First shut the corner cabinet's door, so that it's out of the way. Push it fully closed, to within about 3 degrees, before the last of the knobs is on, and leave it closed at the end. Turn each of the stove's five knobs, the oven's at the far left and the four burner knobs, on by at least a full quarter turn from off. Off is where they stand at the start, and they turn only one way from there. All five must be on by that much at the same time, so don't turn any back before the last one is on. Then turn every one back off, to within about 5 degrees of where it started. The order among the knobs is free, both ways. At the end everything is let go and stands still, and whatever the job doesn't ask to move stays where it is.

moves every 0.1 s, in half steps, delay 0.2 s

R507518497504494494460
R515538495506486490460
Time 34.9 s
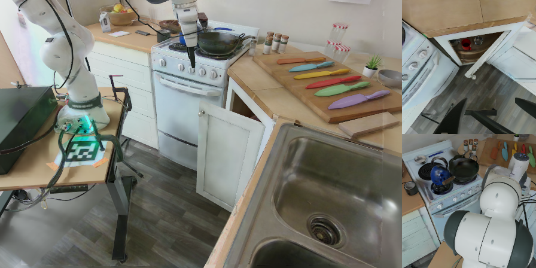C539 R492583472515599502517500402092e370486457

R526570490513476480460
R532594489517468476476
R539614488522462472488
R540624487522460472500
R544628485521458470500
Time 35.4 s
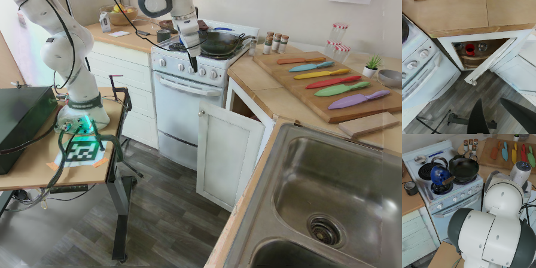C539 R496590471522597508527502404037e372486455

R548628484518458469500
R548614484516462472500e643512511
R547594486512468474500e628516527
R553590486511468472500e631522541
R556576486509474473500e617524539
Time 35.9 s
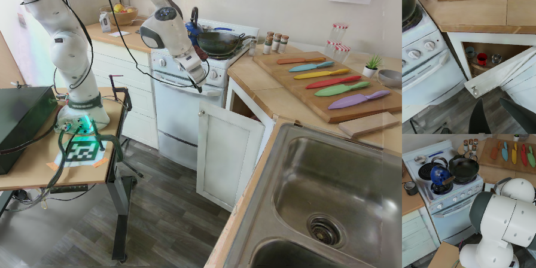C539 R500613468534589531551510415034e391486451

R563592487513468472500e634536544
R568608485517462467500
R575620480519460466500
R580628477518460464500
R585614497517468467500
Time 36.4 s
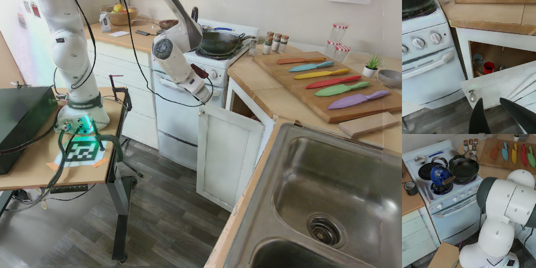C539 R504626467540580544567508426034e407489455

R587596520517476472500
R588562549517488476500
R588532571515498481500
R589510583517506481500
R591496587519512480500
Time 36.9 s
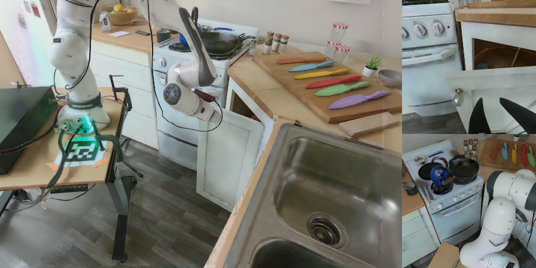C539 R516646468544565563581502441034e435504459

R595492583521514479500
R599496581523516478500
R605500576523518478500
R609504569523518478500
R604506559519518480500
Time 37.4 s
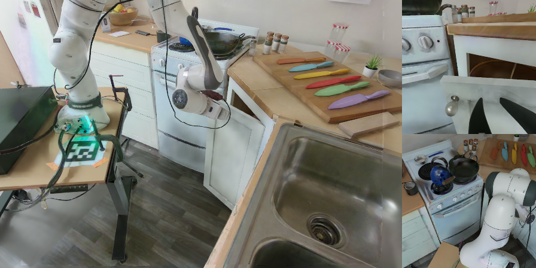C539 R531645484555551566576501435034e442510463

R600508551517516481500
R580506537512514483500
R561504526509510487500
R542502513506506490500
R530498508503504492500
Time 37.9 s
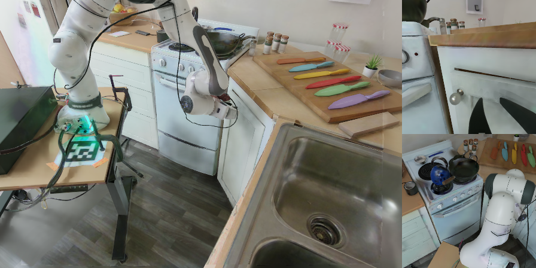C539 R546646494566538565569501428034e448518466

R505492502503502492500
R485488501505500491500
R442478508508494489500
R404470513513490485500
R386450544520482481500
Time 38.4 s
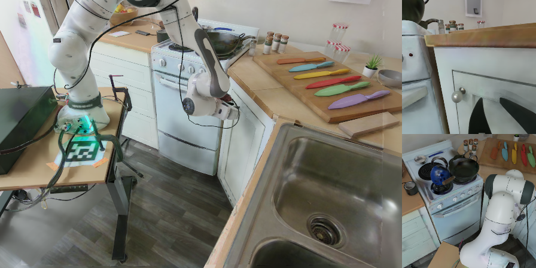C539 R548647496567535565569501428034e449520467

R381428575525478479500
R386410604528474475500
R391402624530470474500
R399406631530470474500
R407412629529470477500
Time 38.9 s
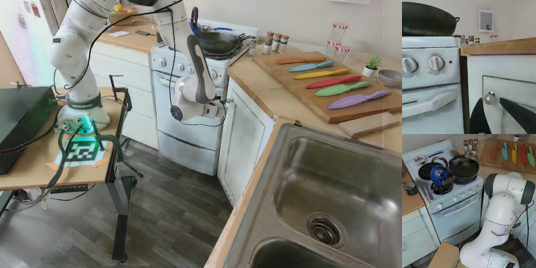C539 R532643505563520575576502436034e448518466

R432430617524476480500
R455446609519480484500
R476462587514484489500
R493474572511488490500
R504486545507492492500
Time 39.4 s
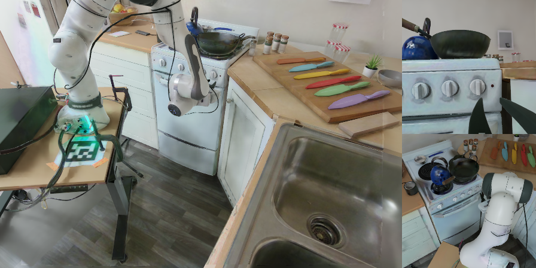C539 R517630531549497587587502451034e447517469

R508494525504496494500
R507498510
R504500505
R504498505
R504498505
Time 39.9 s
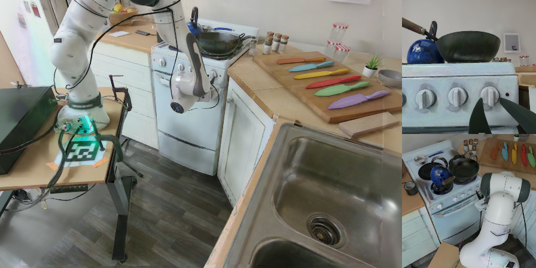C539 R516628538546494589589501454034e447518471

R504498505
R504498505
R504498505
R504500503
hold
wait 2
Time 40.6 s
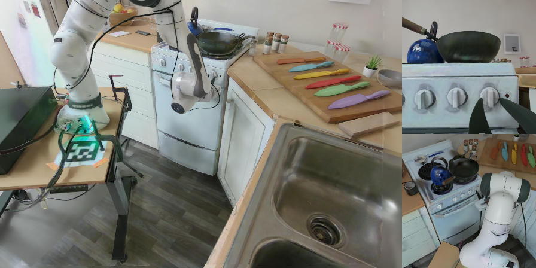C539 R517628538546492589589500454034e447519471

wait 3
R504496509
R509494518
R509496518
R510498515
R508504507499502503494
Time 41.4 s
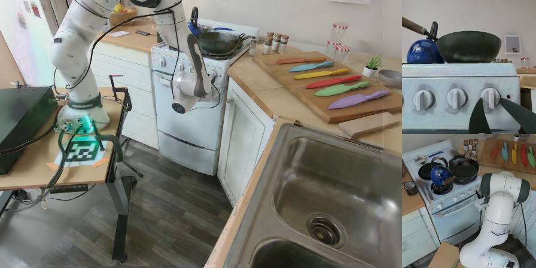C539 R517627539545491589589500455034e447519472

R506506504497502504494
R505508502497502504488
R505508502497502504488
R505508502497502504488
R505508502497502504489
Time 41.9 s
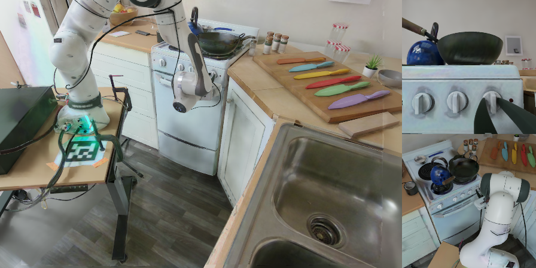C539 R517626541544491589589499455024e447519472

R505508502497502504491
R504508503497502504494
R502508504497502504495
R502508504497502504495
R502508504497502504495
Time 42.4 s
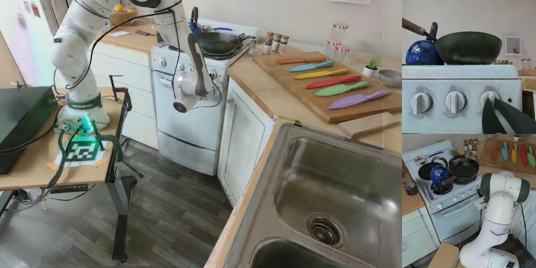C539 R518626540545491589589499455008e447519472

R502508504519498544504
R501508502539494586500
R501508502559490622500
R498508501564488633500
R496508502549488605500
R496506502553486610500
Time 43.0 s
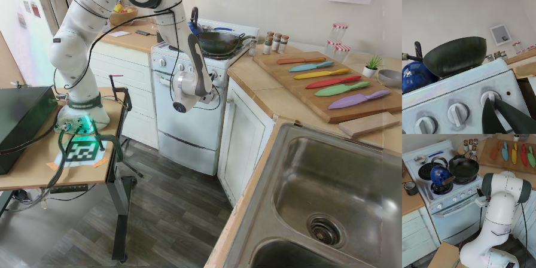C539 R518626540546491588582543462008e448519470

R495506503555486613500
R495506503546488595500
R493504503553486605500
R492504502557486613500
R492502502549488596500
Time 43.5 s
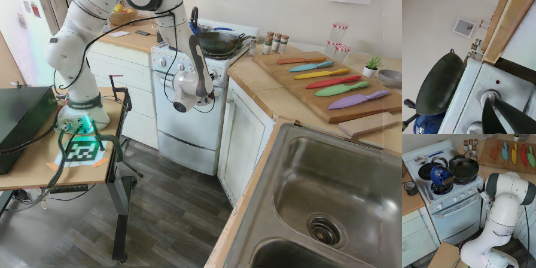C539 R519626540547492588534593490008e449519465

R492500502536490569500
R492500502525492548500
R486500498514494524526
R480500492505494506526
R463498489481498460517
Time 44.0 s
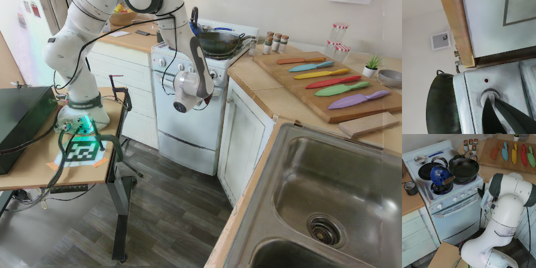C539 R520626540547493588486598515012e450520462

R463496487477500453500
R447492483463504423500
R449488482469502435500
R435484489458504418500
R444478494466504434500
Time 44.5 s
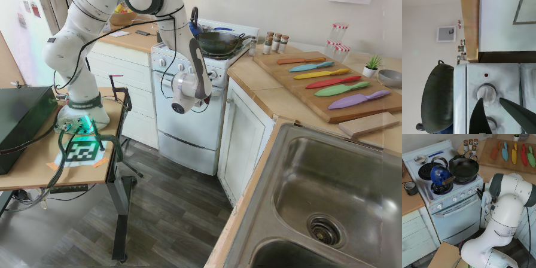C539 R516628540546493588509600503033e450520462

R434472501457506416500
R445466497467506432500
R445464500458508414500
R458464496467508432500
R457466499458510414500
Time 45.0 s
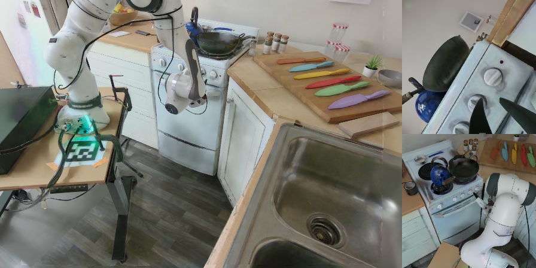C539 R508630541545493589550585482033e449519465

R465466497467510432500
R472468498459510415500
R478468500452512401500e470470517
R488470503458510414500e475476517
R497474508469510435500
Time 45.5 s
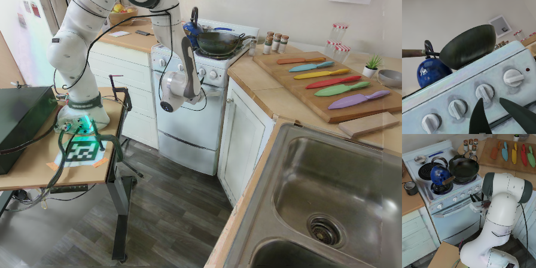C539 R501630544544493590584539462033e447517470

R503478512482508462500
R510482515490506480500
R510482511495504489500
R509484505497502495500
R505488497
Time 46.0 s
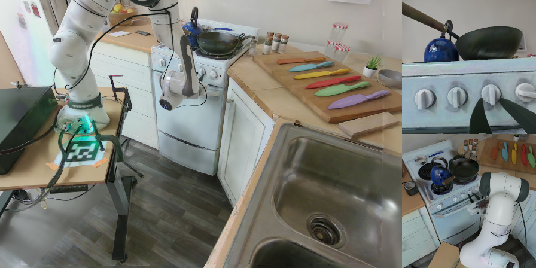C539 R501629547545492589589503455033e446517472

R504490494
R503490492
R503490492
R503490492
R503492492
R503490492
R503490492
R502490495
R500490496
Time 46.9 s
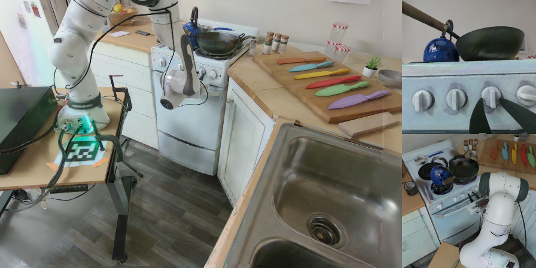C539 R502629548545492589589502455033e446517473

R500490496
R500490496
R500490496499502498494
R498490496499502498494
R498490496499502498488
R496492497499500498488
R496492497499500498488
R496492497499500498489
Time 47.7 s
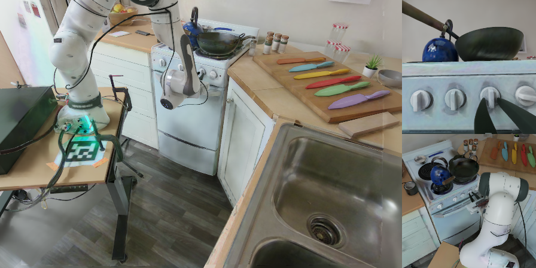C539 R503628548545492589589501455021e445517473

R496492497500500500491
R496492497500500500494
R498490496500500500495
R498490496500500500495
R498490496500500500495
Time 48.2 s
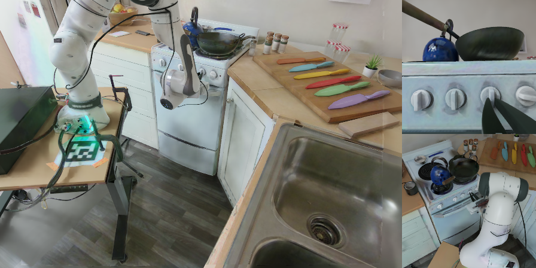C539 R502628548545492589589500455008e445517473

R499490498520498541504
R499490498542494582500
R500490500561490622500
R501490502566488632500
R503490501552490604500
R504492500556490611500
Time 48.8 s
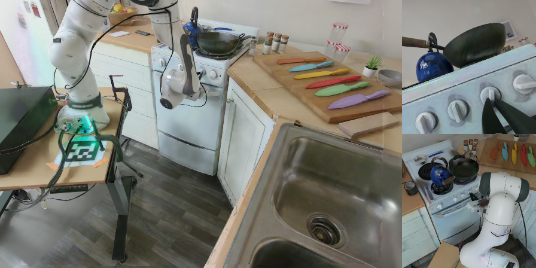C539 R502628548546492589582542461008e446517472

R504492498560490615500
R505492497551490597500
R505494497557490608500
R505496497559490614500
R507496497551490595500
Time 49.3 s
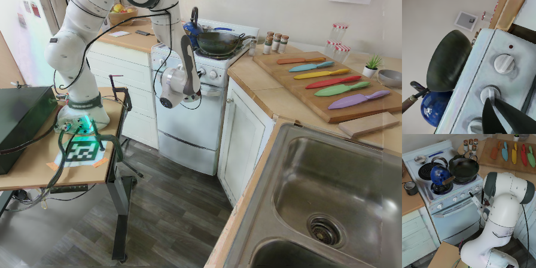C539 R502627548546493589535593489008e447516467

R507498497538492570500
R507498497528494549500
R501500493517496525526
R496500487508498507526
R475502485484502461517
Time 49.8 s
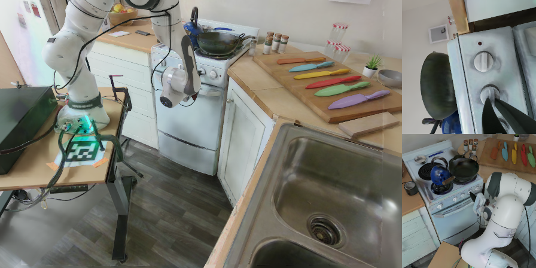C539 R502626548546494589487598513012e447516463

R468502489481500456500
R448500489466502425500
R452496492474502437500
R439490498463502418500
R447488501470502434500
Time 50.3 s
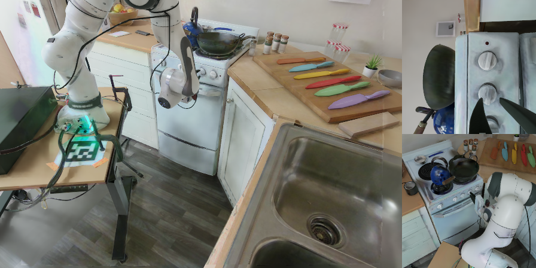C539 R501627547547495588504600503033e447516463

R439482507462504416500
R452480506470506433500
R449476509461508414500
R461478506470506433500
R457476507461508414500
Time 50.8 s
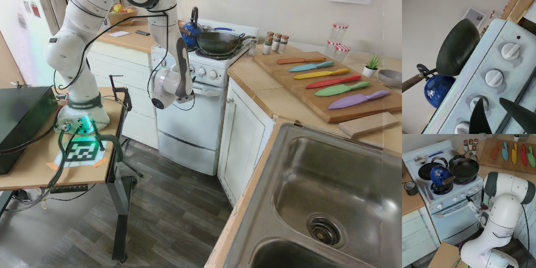C539 R491629548545494589554581478033e446516467

R468478502470506433500
R475478503462508416500
R480480505456508404500
R493482512461508414500
R498486519471506436500
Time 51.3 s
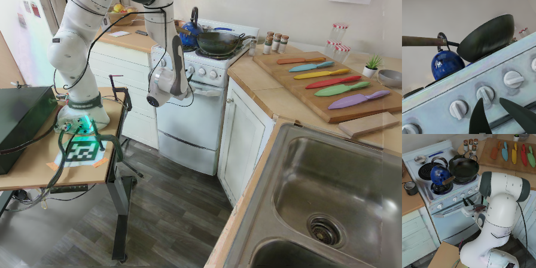C539 R486629551545494589581544462033e444514472

R504490522487504464500
R510492526495502480500
R513494518500502491500
R510496511
R507500505
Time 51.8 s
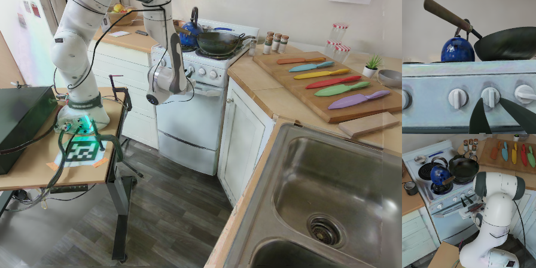C539 R485628555545493589589501455033e442514476

R504502503
R504504503
R504504503
R504504503
R504504503
R504504503
R502504504
R501504502
R499504503
R499504503
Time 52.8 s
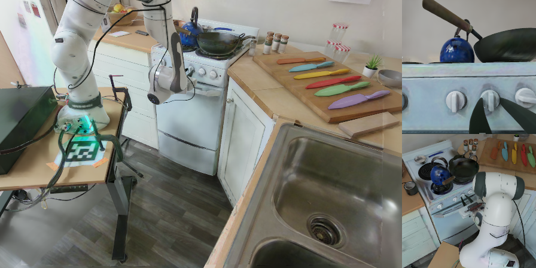C539 R486627556546493589589500454033e441514477

R499504503502500499494
R499504503502500499494
R501504502500500500488
R501504502500500500488
R501504502500500500488
R498506501500500500489
R498506501500500500491
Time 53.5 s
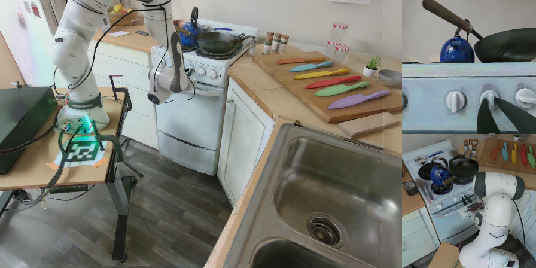C539 R486627556546493589589500454017e441514477

R498506501500500500494
R500506500500500500495
R500506500500500500495
R500506500500500500495
R501506502522496541504
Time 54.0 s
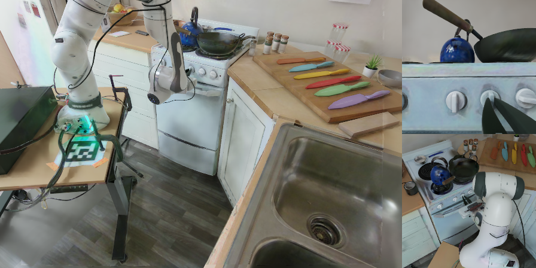C539 R486627556545493589589500454008e441514477

R502506504542492582500
R502506504564490623500
R501506506570488635500
R501504506556488606500
R499504507558488612500
R497504508563486616500
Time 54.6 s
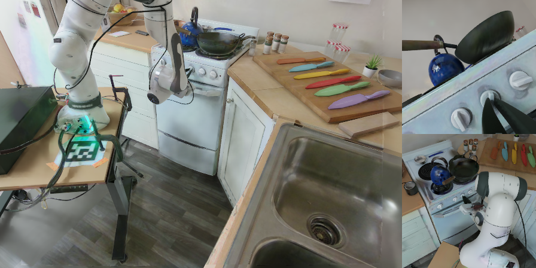C539 R487627555547493588578550462008e442514474

R497502508553488596500
R496502506558486607500
R495500507565486615500
R495500507553488596500
R495498507541490571500
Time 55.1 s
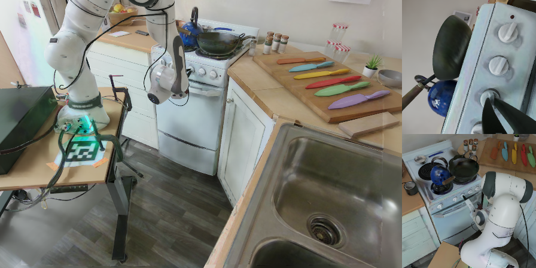C539 R487627555548494588530595491008e445515469

R495498507530490548500
R489498501517492525526
R483498497508494507526
R463496493484498461517
R462494494481498456500
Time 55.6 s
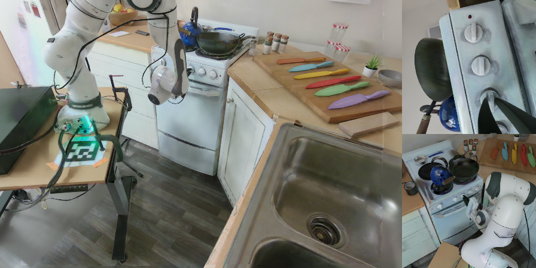C539 R488628555548494588486598515024e447517465

R445492491464500426500
R449490491472500438500
R436486496463502418500
R447482497470502434500
R436480502460504417500
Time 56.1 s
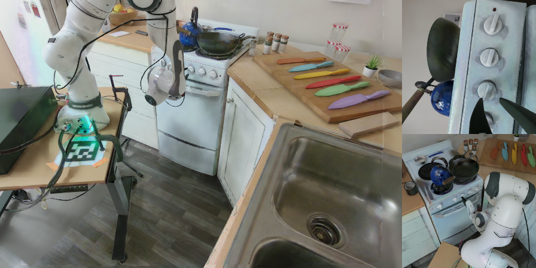C539 R482629555546494588519598497033e447517467

R449478500469504435500
R447474506456508410500
R446468508446508388500
R455468508438510372500
R462466509434510368500
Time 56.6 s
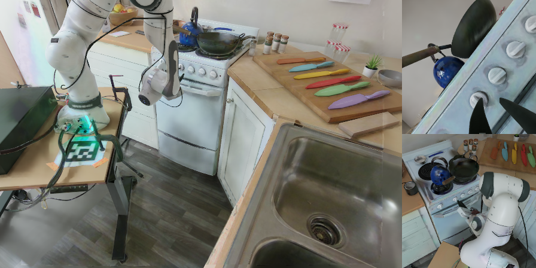C539 R474630558546494589563573473033e445517473

R479470512450508396500
R494472514464504426500e473478518
R503476516483502460500e486486502
R515482517492502479500
R515484513498502492500
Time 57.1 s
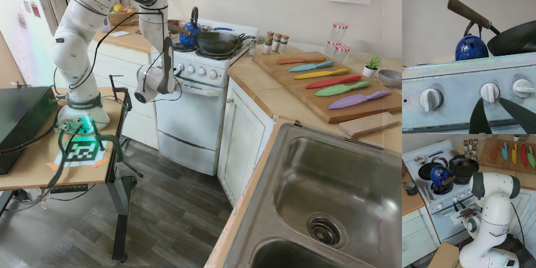C539 R469631562546493589589510455033e441516481

R507488510
R501490506
R497494504
R496494502
R498494501
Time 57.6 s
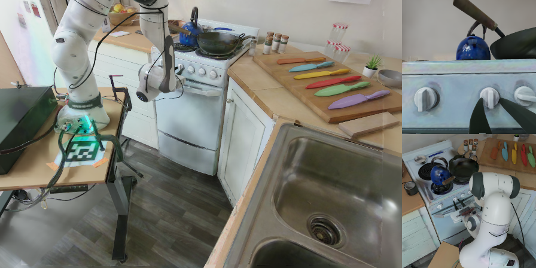C539 R471629564546492589589500454033e441516481

R498494501
R498494501
R498494501
R498494501
R498494501
R500494500
R501494497
R501494497
R501494497
R499494498
R499494498
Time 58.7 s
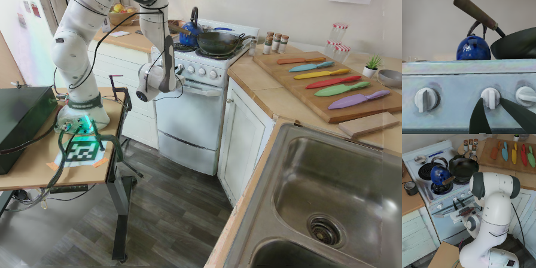C539 R471629564546492589589501454033e441516481

R499494498
R499496498499500498494
R499496498499500498494
R498496496500500500488
R498498496500500500488
R498498496500500500488
R498498496500500500489
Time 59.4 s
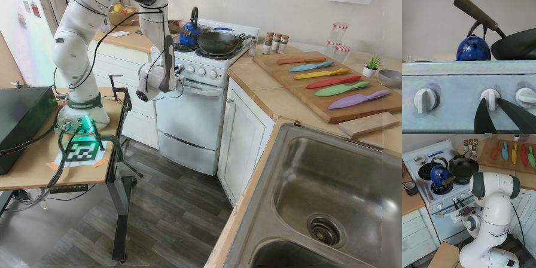C539 R471629564546492589589500454021e441515481

R496498497500498500491
R496498497500498500494
R498498496500498500495
R498498496500498500495
R498498496500498500495
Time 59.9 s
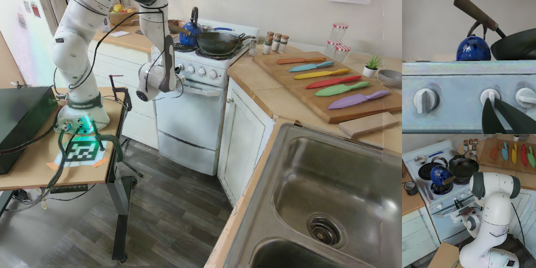C539 R471629564546492589589500454008e441515481

R499498498520496541504
R500498500542492582500
R500498500561488622500
R501498502572486641500
R499498503579484649500
R498498501583486653500e544526430
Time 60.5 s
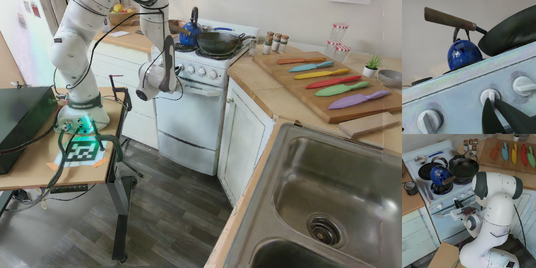C539 R471628564547493588582542460008e442515477

R498498501586486656500e547534428
R498498501590488659500
R498498501573490624500
R498498501556494588500
R493498495533496544526
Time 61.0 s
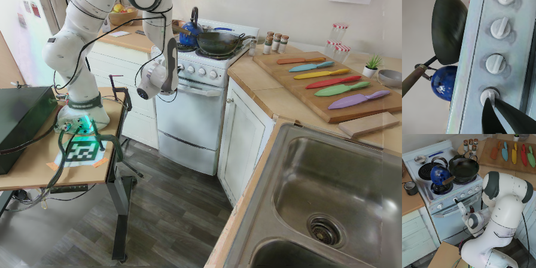C539 R472628564546497589511599498008e446516467

R489498490515498513526
R465496488488496457516
R438496488466494412500
R406492499453486376500
R380490509447480359500
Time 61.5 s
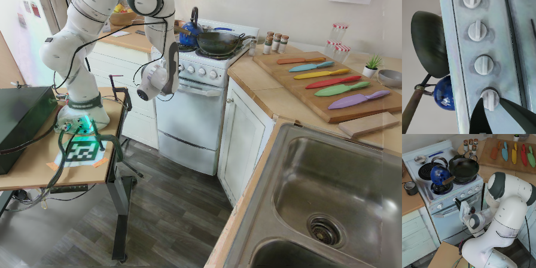C539 R471628562545496589497600507033e448518464

R369482528450474351500
R368474539452472346500
R384472545460474348500
R402474545467476354500
R432478539477482384500
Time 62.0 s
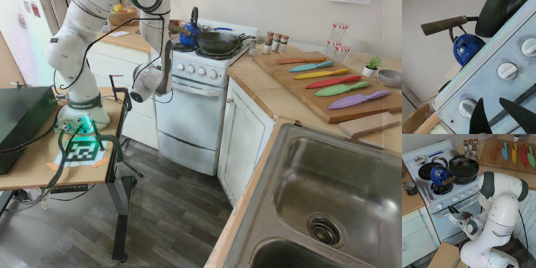C539 R452630566531495595575562479033e445517474

R458486533486488411500
R482492527494494447500
R498498523500498473500
R505500515504500489500
R505502511
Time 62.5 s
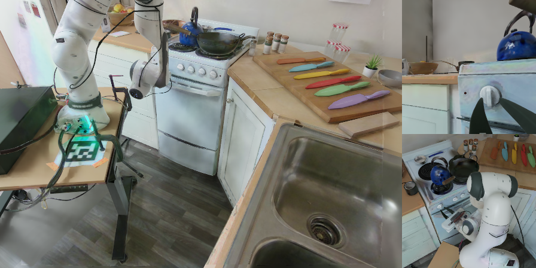C539 R440628573518494598598501482033e439514483

R503504507e497508521
R501506506e497508521
R499506507
R499502507
R502500508
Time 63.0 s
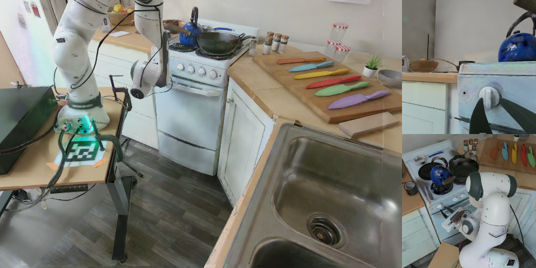C539 R441628573517494598598498482033e438514484

R503500507
R503500505
R501500506
R501500506
R501500506
R501500506
R501500506
R500502504
R500504504
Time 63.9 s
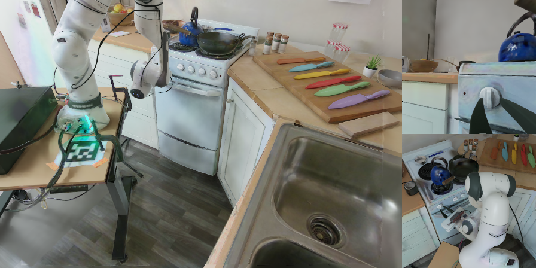C539 R441628574517494598598497482033e438514484

R502506504
R503508501
R503508501
R503508501
R501508502
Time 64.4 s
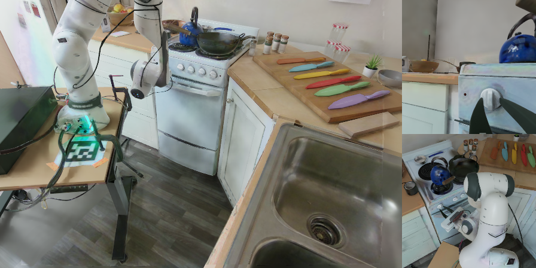C539 R441628574517493598598497482033e437514486

R501508502
R503510510502500504494
R503514516501500502494
R506514522501500502492
R506512526499500503495
R504512522
R502510519
R500510509e495504513
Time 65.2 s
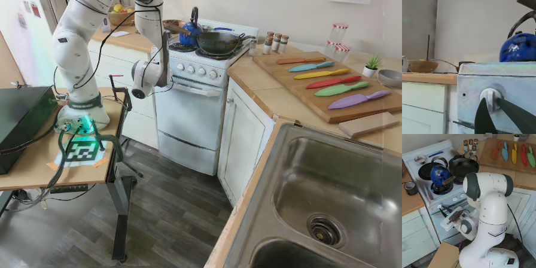C539 R441628577518492598598496482023e437515487

R499510503e493502512
R497510504499498503494
R499506503499498503494
R500502504502500504488
R502500504502500504490
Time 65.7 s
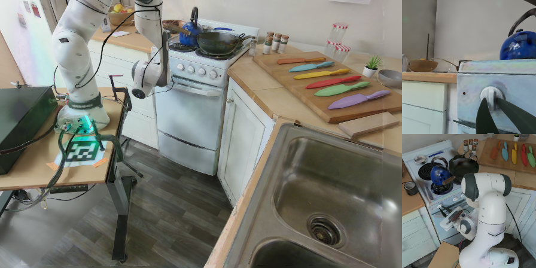C539 R441629577517493598598496482019e437516488

R502500504502500504492
R501502502501500502493
R501502502500500500495
R501502502500500500495
R500500504505498529504
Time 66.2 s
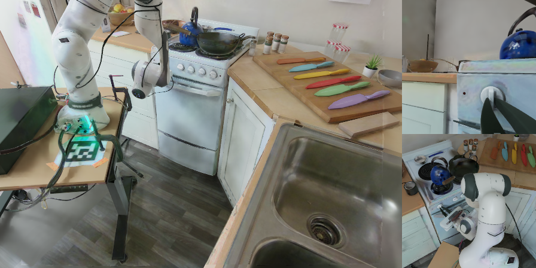C539 R441629577518493598598498482010e437516489

R501498506510496557500
R499498503517492600500
R497498499522490629500
R497498499527488647500
R497498499528486655500
R498496501529484657500
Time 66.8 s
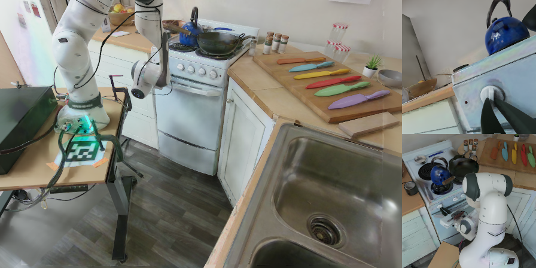C539 R441629577519493598588546486010e438516487

R498496501530484659500
R498496501528486640500
R498496501525488621500
R498496501518490578500
R498496501510492544500
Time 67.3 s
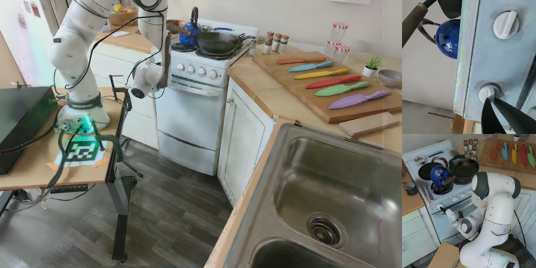C539 R441628577519494598511599504009e443518479

R498496501505494520500
R498496501502494508500
R498496501502494504500
R498496501502494504500
R498496501502494504500
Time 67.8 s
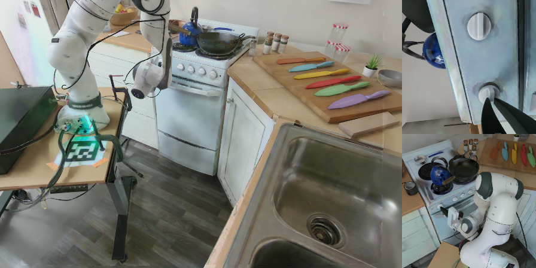C539 R442628577520493598486599510009e446519477

R498496501502494504500
R498496501501494502500
R498496501501494502500
R498496501
R498496501
R498496501
R498496501
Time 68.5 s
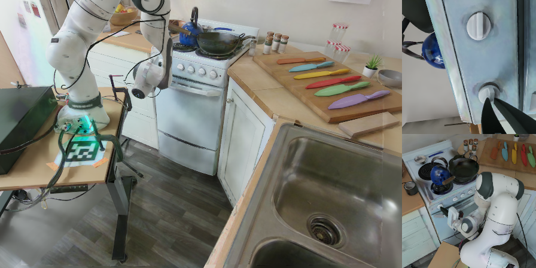C539 R442628577519494598485598509009e446519476

R498496501
R498496501
R500496500496502469500
R499498498490504438500
R499498498483508391500
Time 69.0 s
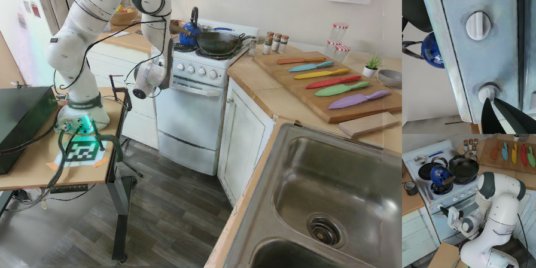C539 R442628577517494598485598509009e447520475

R499498498477510365500
R499498498482508389500
R499500498477510378500
R499500498474512368500
R499500498476512390500
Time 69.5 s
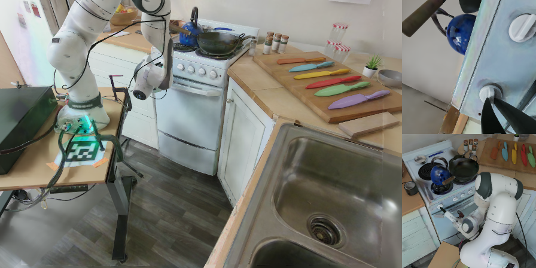C539 R441628577517491598538593502010e446520477

R501498497475514379500
R501500497472514369500
R501498497476512391500
R501498497477512402500
R503498496479512410500
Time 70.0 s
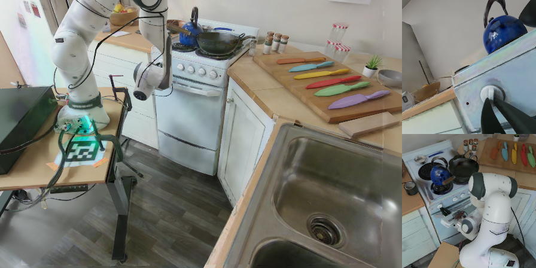C539 R441629577516490598589544490010e443519483

R500498496483512433500
R500498496488510457500
R499498489490508476524
R498498483492506484524
R502500468499504521515
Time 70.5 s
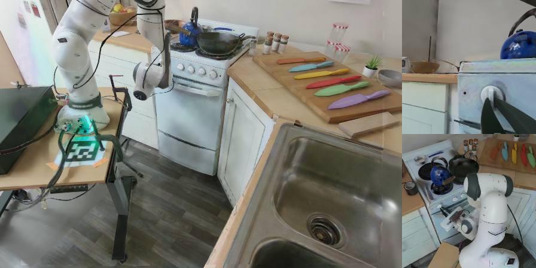C539 R441629577515491598599497484014e439518487

R507498454505504556500e488480493
R533496440515508595500e502484472
R557490430523512620500
R590486425534520635500
R609484423541526640500
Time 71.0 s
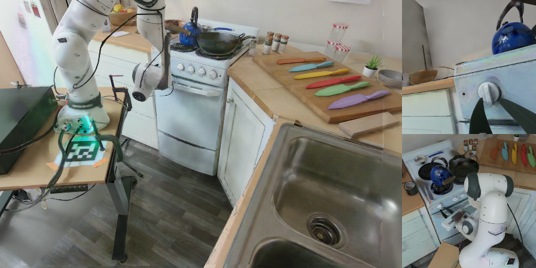C539 R443631574518492598595527484033e440518485

R611482431547526639500
R605486441552524639500
R581492461549518625500
R564500480545514612500
R545506501529510579500
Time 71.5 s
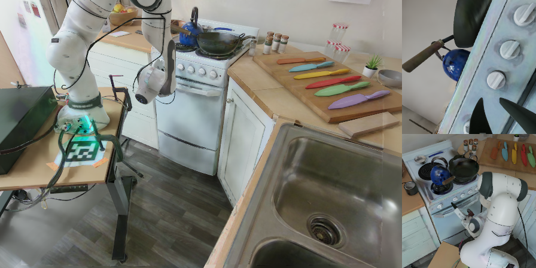C539 R461628563535491593542591493033e446517473

R531510514518508551500
R522512518507506528500
R517514516502506514500
R513516509499508507500
R510516502495508504500
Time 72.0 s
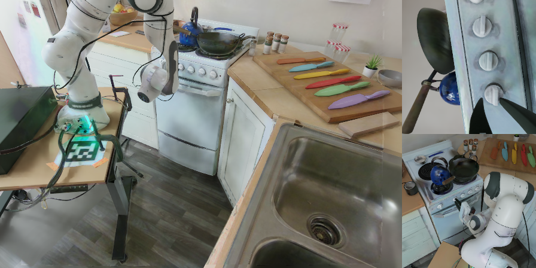C539 R470625563542490590492599514033e447518467

R508518498495508503500
R508516498495508503500
R508514498495508503500
R508514498495508503500
R508514498495508503500
R508514498495508503500
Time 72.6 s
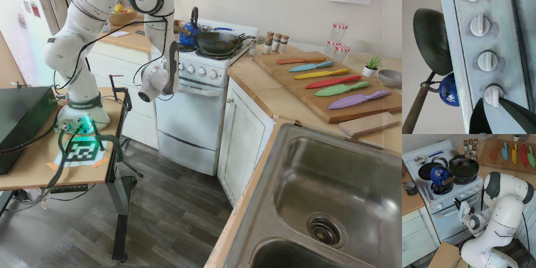C539 R470626563542490590490598515033e448518467

R508514498495508503500
R507514497495506503500
R507514497495506503500
R507514497495506503500
R507514497496506500500
R507512497496506500500
R507512497496506500494
R507512497496506500494
R507514497496506500488
R507514497496506500488
R507512497496506500488
R507510497496506500489
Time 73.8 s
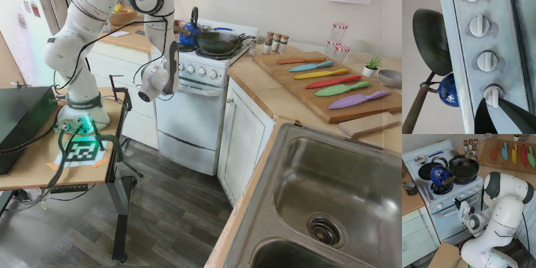C539 R471626564543491590490598515021e448518467

R507506497497506499491
R508500498497506499494
R510498497499506498495
R510498497499506498495
R510498497499506498495
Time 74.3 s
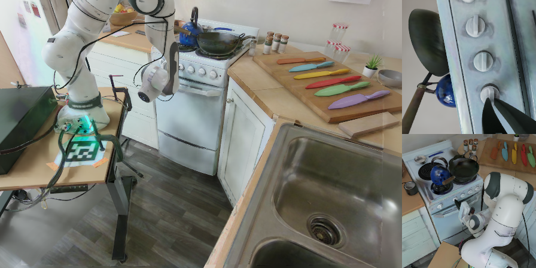C539 R470627564543492590489598514008e448519467

R509498496476510454504
R509498496455514411500
R509498496436518373500
R509498496428518355500
R506496495422518349500
R505494493418518344500
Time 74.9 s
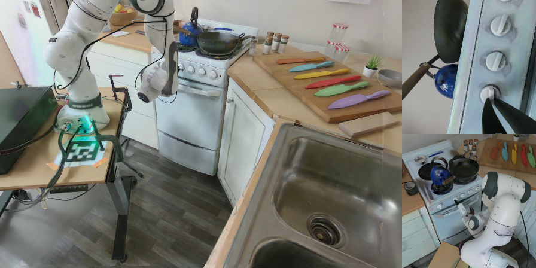C539 R470628564544491589530595495008e447519471

R505494491417518342500
R502492490416518341500
R500490491435514374500
R498490492452510410500e473482522
R494490487471508450526e481484507
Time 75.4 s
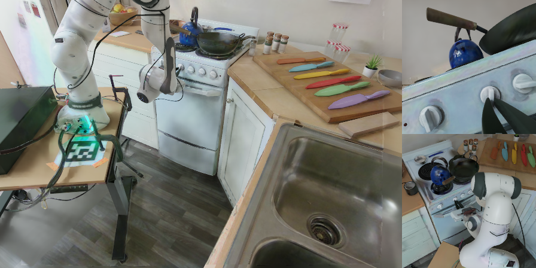C539 R470629564544491589586533460008e443517480

R491490482484504472526
R491492471510500526517
R490492461533496573500
R515492448555492613500
R537490442564490627500
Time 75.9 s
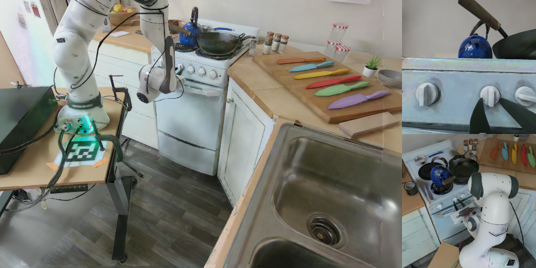C539 R471630563545491589589496455033e441517482

R538490450549490601500
R549490459549490601500
R536492478536490574500
R545490487544488586500
R533492495532488567500
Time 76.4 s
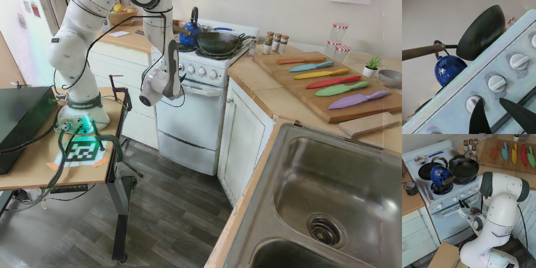C539 R477629555547492588568566470033e445516472

R532494502542488586500
R520496504532490567500
R519496511544488586500
R509500509534490566500
R506504513525492552500
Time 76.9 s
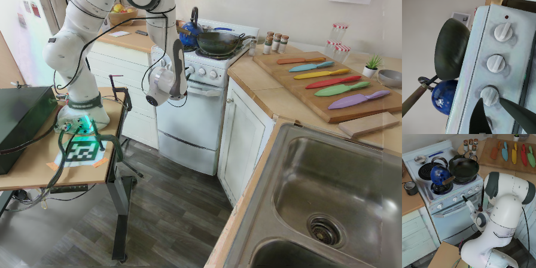C539 R486627553547492588522598497033e447516466

R503508516516494532500
R498510514508494521494
R496510511503496512494
R498510505501496506488
R498510501499498503488
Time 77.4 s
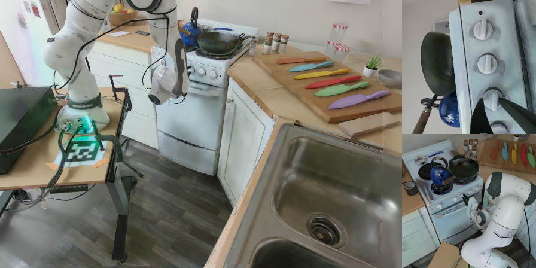C539 R487626555546492588494599512030e447517464

R498510501499498503488
R497508499498498501489
R497506499500498500491
R498502501500498500494
R498500501500498500495
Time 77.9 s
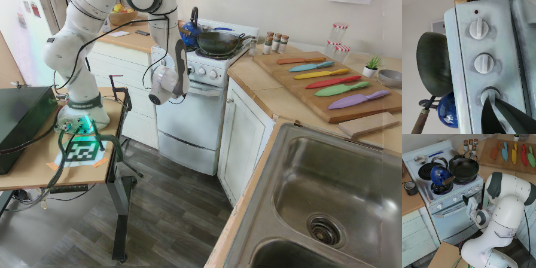C539 R487627556546493589492599512009e448517464

R498500501500498500495
R498500501500498500495
R497500499479502457504
R496500497456506414500
R496500497437508375500
R496500495429510363500
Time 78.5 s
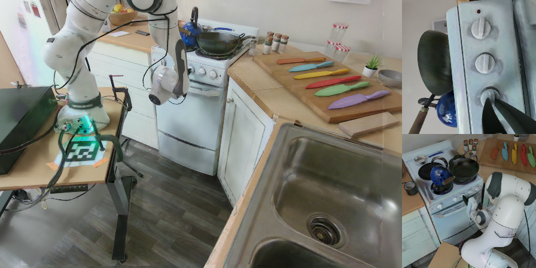C539 R487627556546493589501600508008e448517465

R496500495445508396500
R495500494441510391500
R494500492437512384500
R494500492448512405500
R493500490443514396500
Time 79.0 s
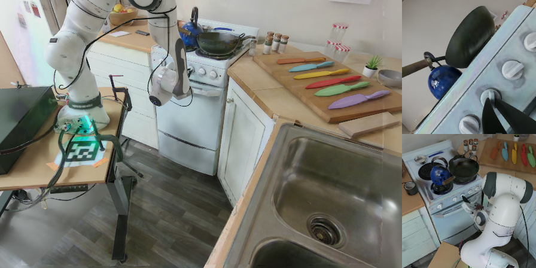C539 R487627556545490589566571475008e447517469

R492500488439514387500
R492500488448512407500
R492500488462510434500
R492500488472508456500
R489502483480508472526
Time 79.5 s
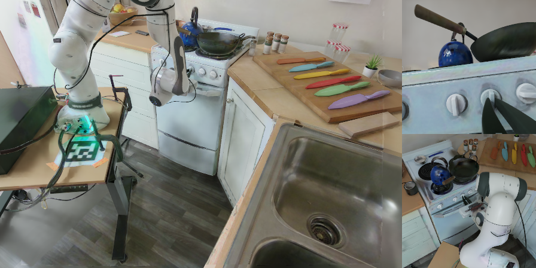C539 R487628556544490589590507457008e445517475

R487502477485506483526
R488500466510502531516
R491498458534498575500
R514492451550494607500
R517488456543494588500
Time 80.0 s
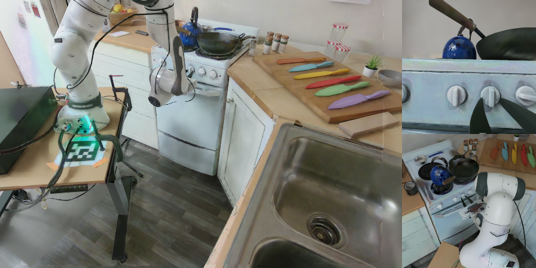C539 R486630555544491589590502456033e444517475

R533486458545492594500
R527486469534492570500
R542486477541490585500
R535486485532490567500
R548488485540488583500
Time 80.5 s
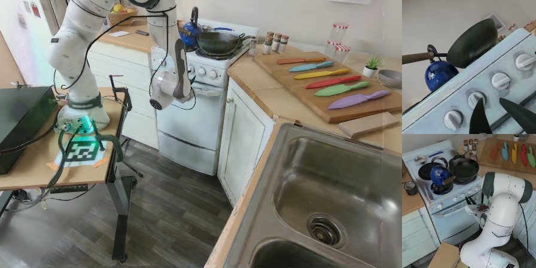C539 R491629547547492588571563468033e446517469

R539490490532490567500
R537492498542490586500
R523496502533492568500
R518498509542490586500
R511502508532490567500
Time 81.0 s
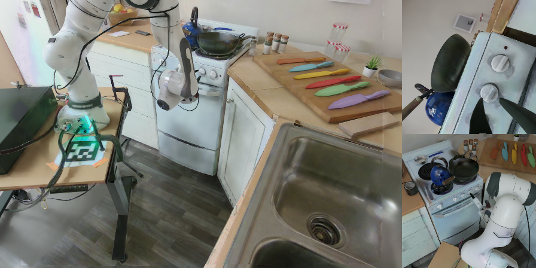C539 R499627545547492588536593489033e447516464

R508504512525492552500
R504506513517494536500
R502508513510496522500
R498510510506496513500
R500510504503498505500
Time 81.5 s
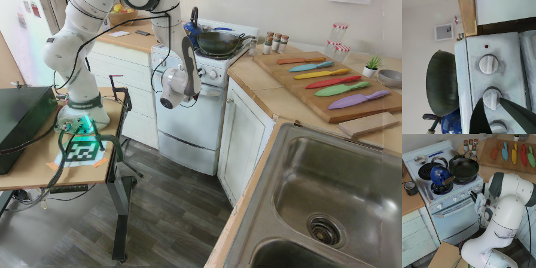C539 R503625546546492588495599511033e448517461

R500508500
R500508500
R500506500
R500504500
R498504501
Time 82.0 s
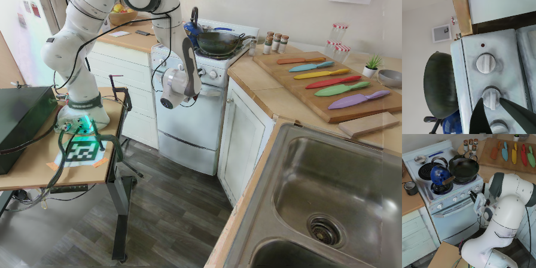C539 R503626547546492588491599513033e448517461

R498504501
R498504501
R500506500
R500506500
R500506500
R500504500
R498504501
hold
R498504501498498501494
R498502501498498501494
R498502501498498501488
R498502501498498501488
R498502501500498500488
R498502501500498500490
R498502501500498500492
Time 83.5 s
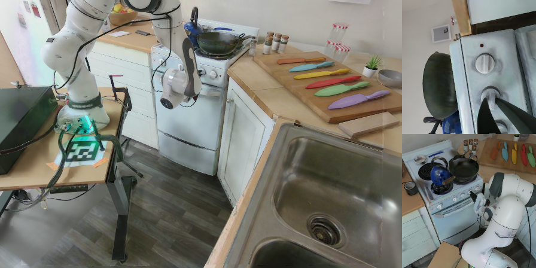C539 R503626547546492588491599513016e448518461

R498500501500498500494
R500500500500498500495
R500500500500498500495
R500500500500498500495
R500500500476502456504
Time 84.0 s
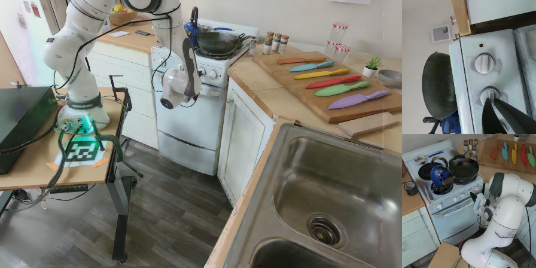C539 R503626547546493588491599513008e449518461

R500500500456506413500
R500500500438508381500
R499500498448508401500
R499500498443510392500
R499500498438510386500
R498500496447510404500
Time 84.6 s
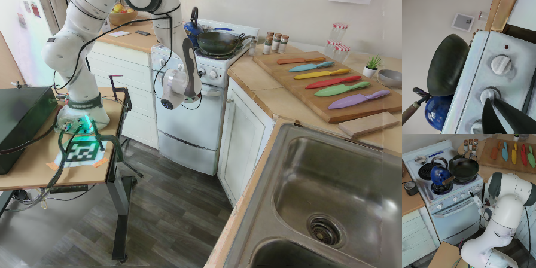C539 R502627547545491589539592489008e448518463

R497500495442512393500
R497500495439514387500
R495500494448514405500
R494500492444516394500
R496500491455514417500
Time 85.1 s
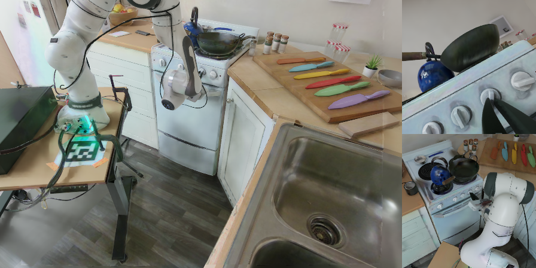C539 R502627548543491590584540464008e447518468

R494500492463514433500
R491500486476510460526
R489502481485510478526
R491500471509504529517
R492498461533500573500
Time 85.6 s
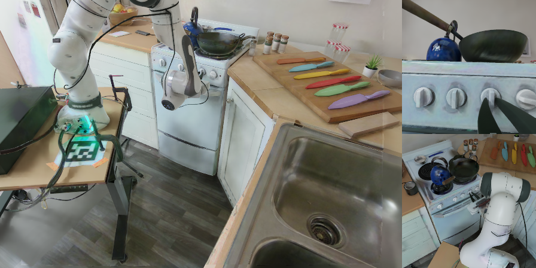C539 R502628548543491590590495457017e446517471

R516494455551498606500
R520490459543498588500
R535488458545496594500
R531488472534496570500
R546488480541492585500
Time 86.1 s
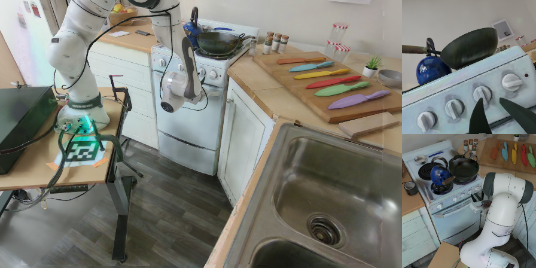C539 R504629542545492589582543462033e447517468

R539490488532494567500
R552492488542492582500
R542496491535494568500
R540498501544492586500
R527504505535494568500
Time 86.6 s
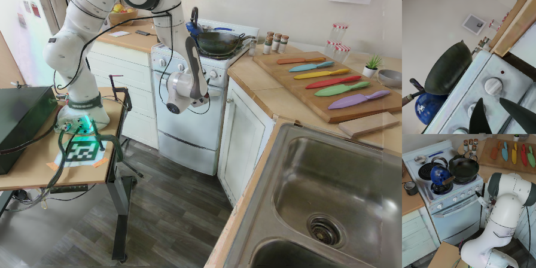C539 R512627537545492589550585482033e448518463

R527504514543492584500
R520504513532494567500
R514504515524496550500
R509504518517496534500
R505504515510498520494
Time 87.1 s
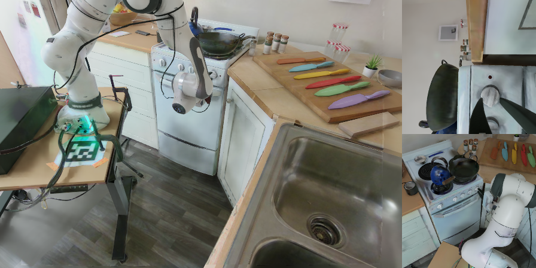C539 R518626538545493589504600506033e450519460

R503504510505500511494
R503504505502500504488
R503504501501500502488
R503502501501500502488
R503502501500500500489
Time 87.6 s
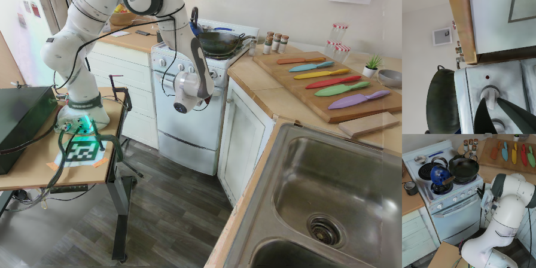C539 R518626540545492589493599512021e451520459

R503502501500500500491
R501502502500500500494
R501502502498500501495
R501502502498500501495
R501502502498500501495
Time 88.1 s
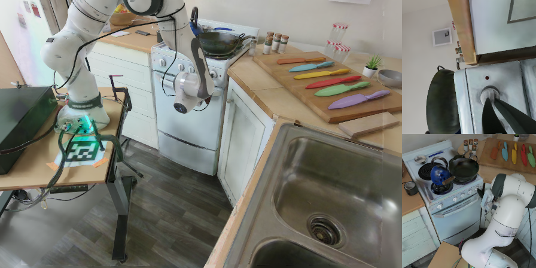C539 R518626540545492589492599512008e451520459

R501502502477504458504
R500500500456508414500
R499500498439512383500
R499500498449510403500
R499500498443512392500
R498500496441514386500e488488530
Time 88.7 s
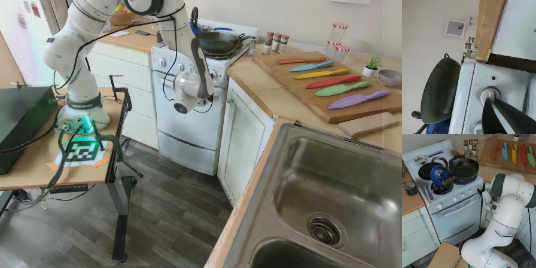C539 R518626540544492589528596495008e451520460

R498500496449512405500e488488526
R497500495444514394500
R497500493441516386500
R497500493449514405500
R494500492445516396500
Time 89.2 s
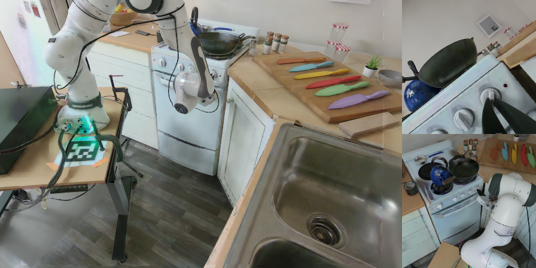C539 R518627540543491590574561470008e450520463

R494500492455514417500
R494500492464514435500
R491500486479510461540
R489500481488510479540
R481500465493508490540
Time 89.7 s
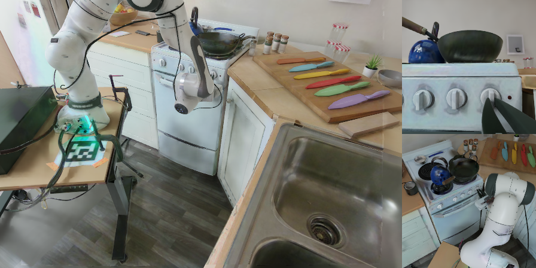C539 R518627540543491590590499457008e450520467

R475498452497508495540
R455494439499506498539
R437490428503504501522
R409488426504502505507
R391482426505502506500
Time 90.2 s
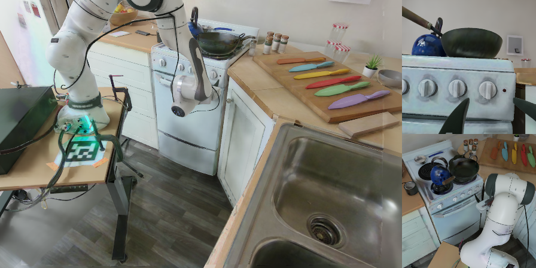C539 R515631534544493589589494455088e450520466

R393476439504504505500
R400470453504504503500
R429466472
R455464484
R475464490499502494500
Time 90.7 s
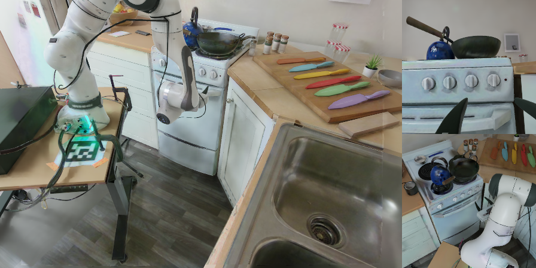C539 R500634524545494589589502455091e450519462

R485464492500502491500
R487466491500502491500
R487468491498502492500
R486470489498502492500
R486470489498502492500
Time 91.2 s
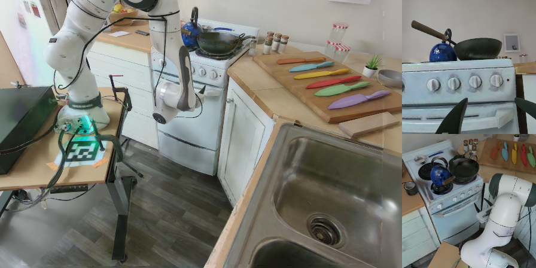C539 R497633524545493589589503455091e449518461

R486470489498502492500
R486470489498502492500
R488470488498502492500
R489474490499502494500
R490480494
R492486497
R493492499
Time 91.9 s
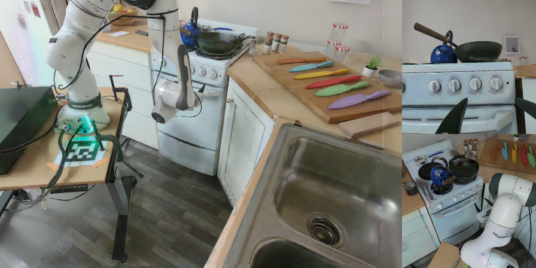C539 R496631523545492589589501455091e448517461

R494494501
R496494500
R497494499
R498494501
R498494501
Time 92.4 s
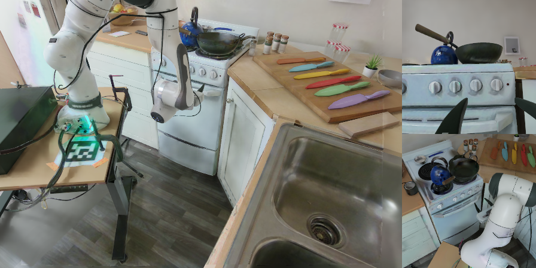C539 R496630523545492589589501455091e447516461

R498496501
R498496501
R498496501
R498496501
R498496501
R498496501
R498496501
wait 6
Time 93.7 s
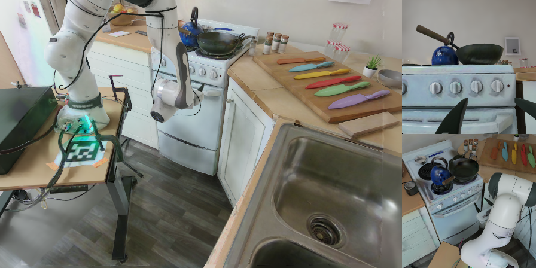C539 R495629523545492589589500455091e446515461

hold
hold
hold
hold
hold
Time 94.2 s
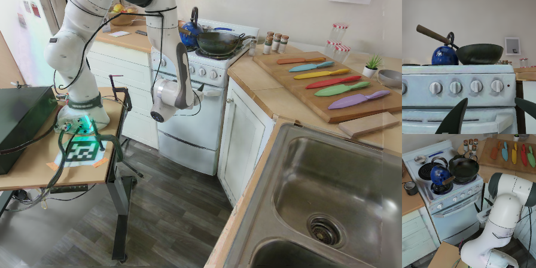C539 R495629523545492589589500455091e446515461

hold
hold
hold
hold
hold
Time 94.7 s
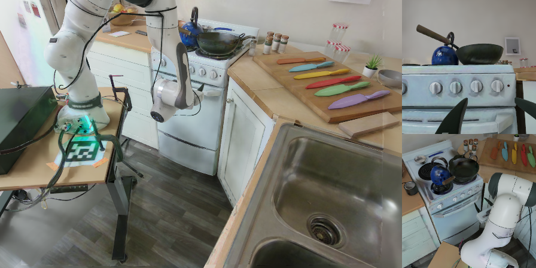C539 R495629523545492589589500455091e446515461

done
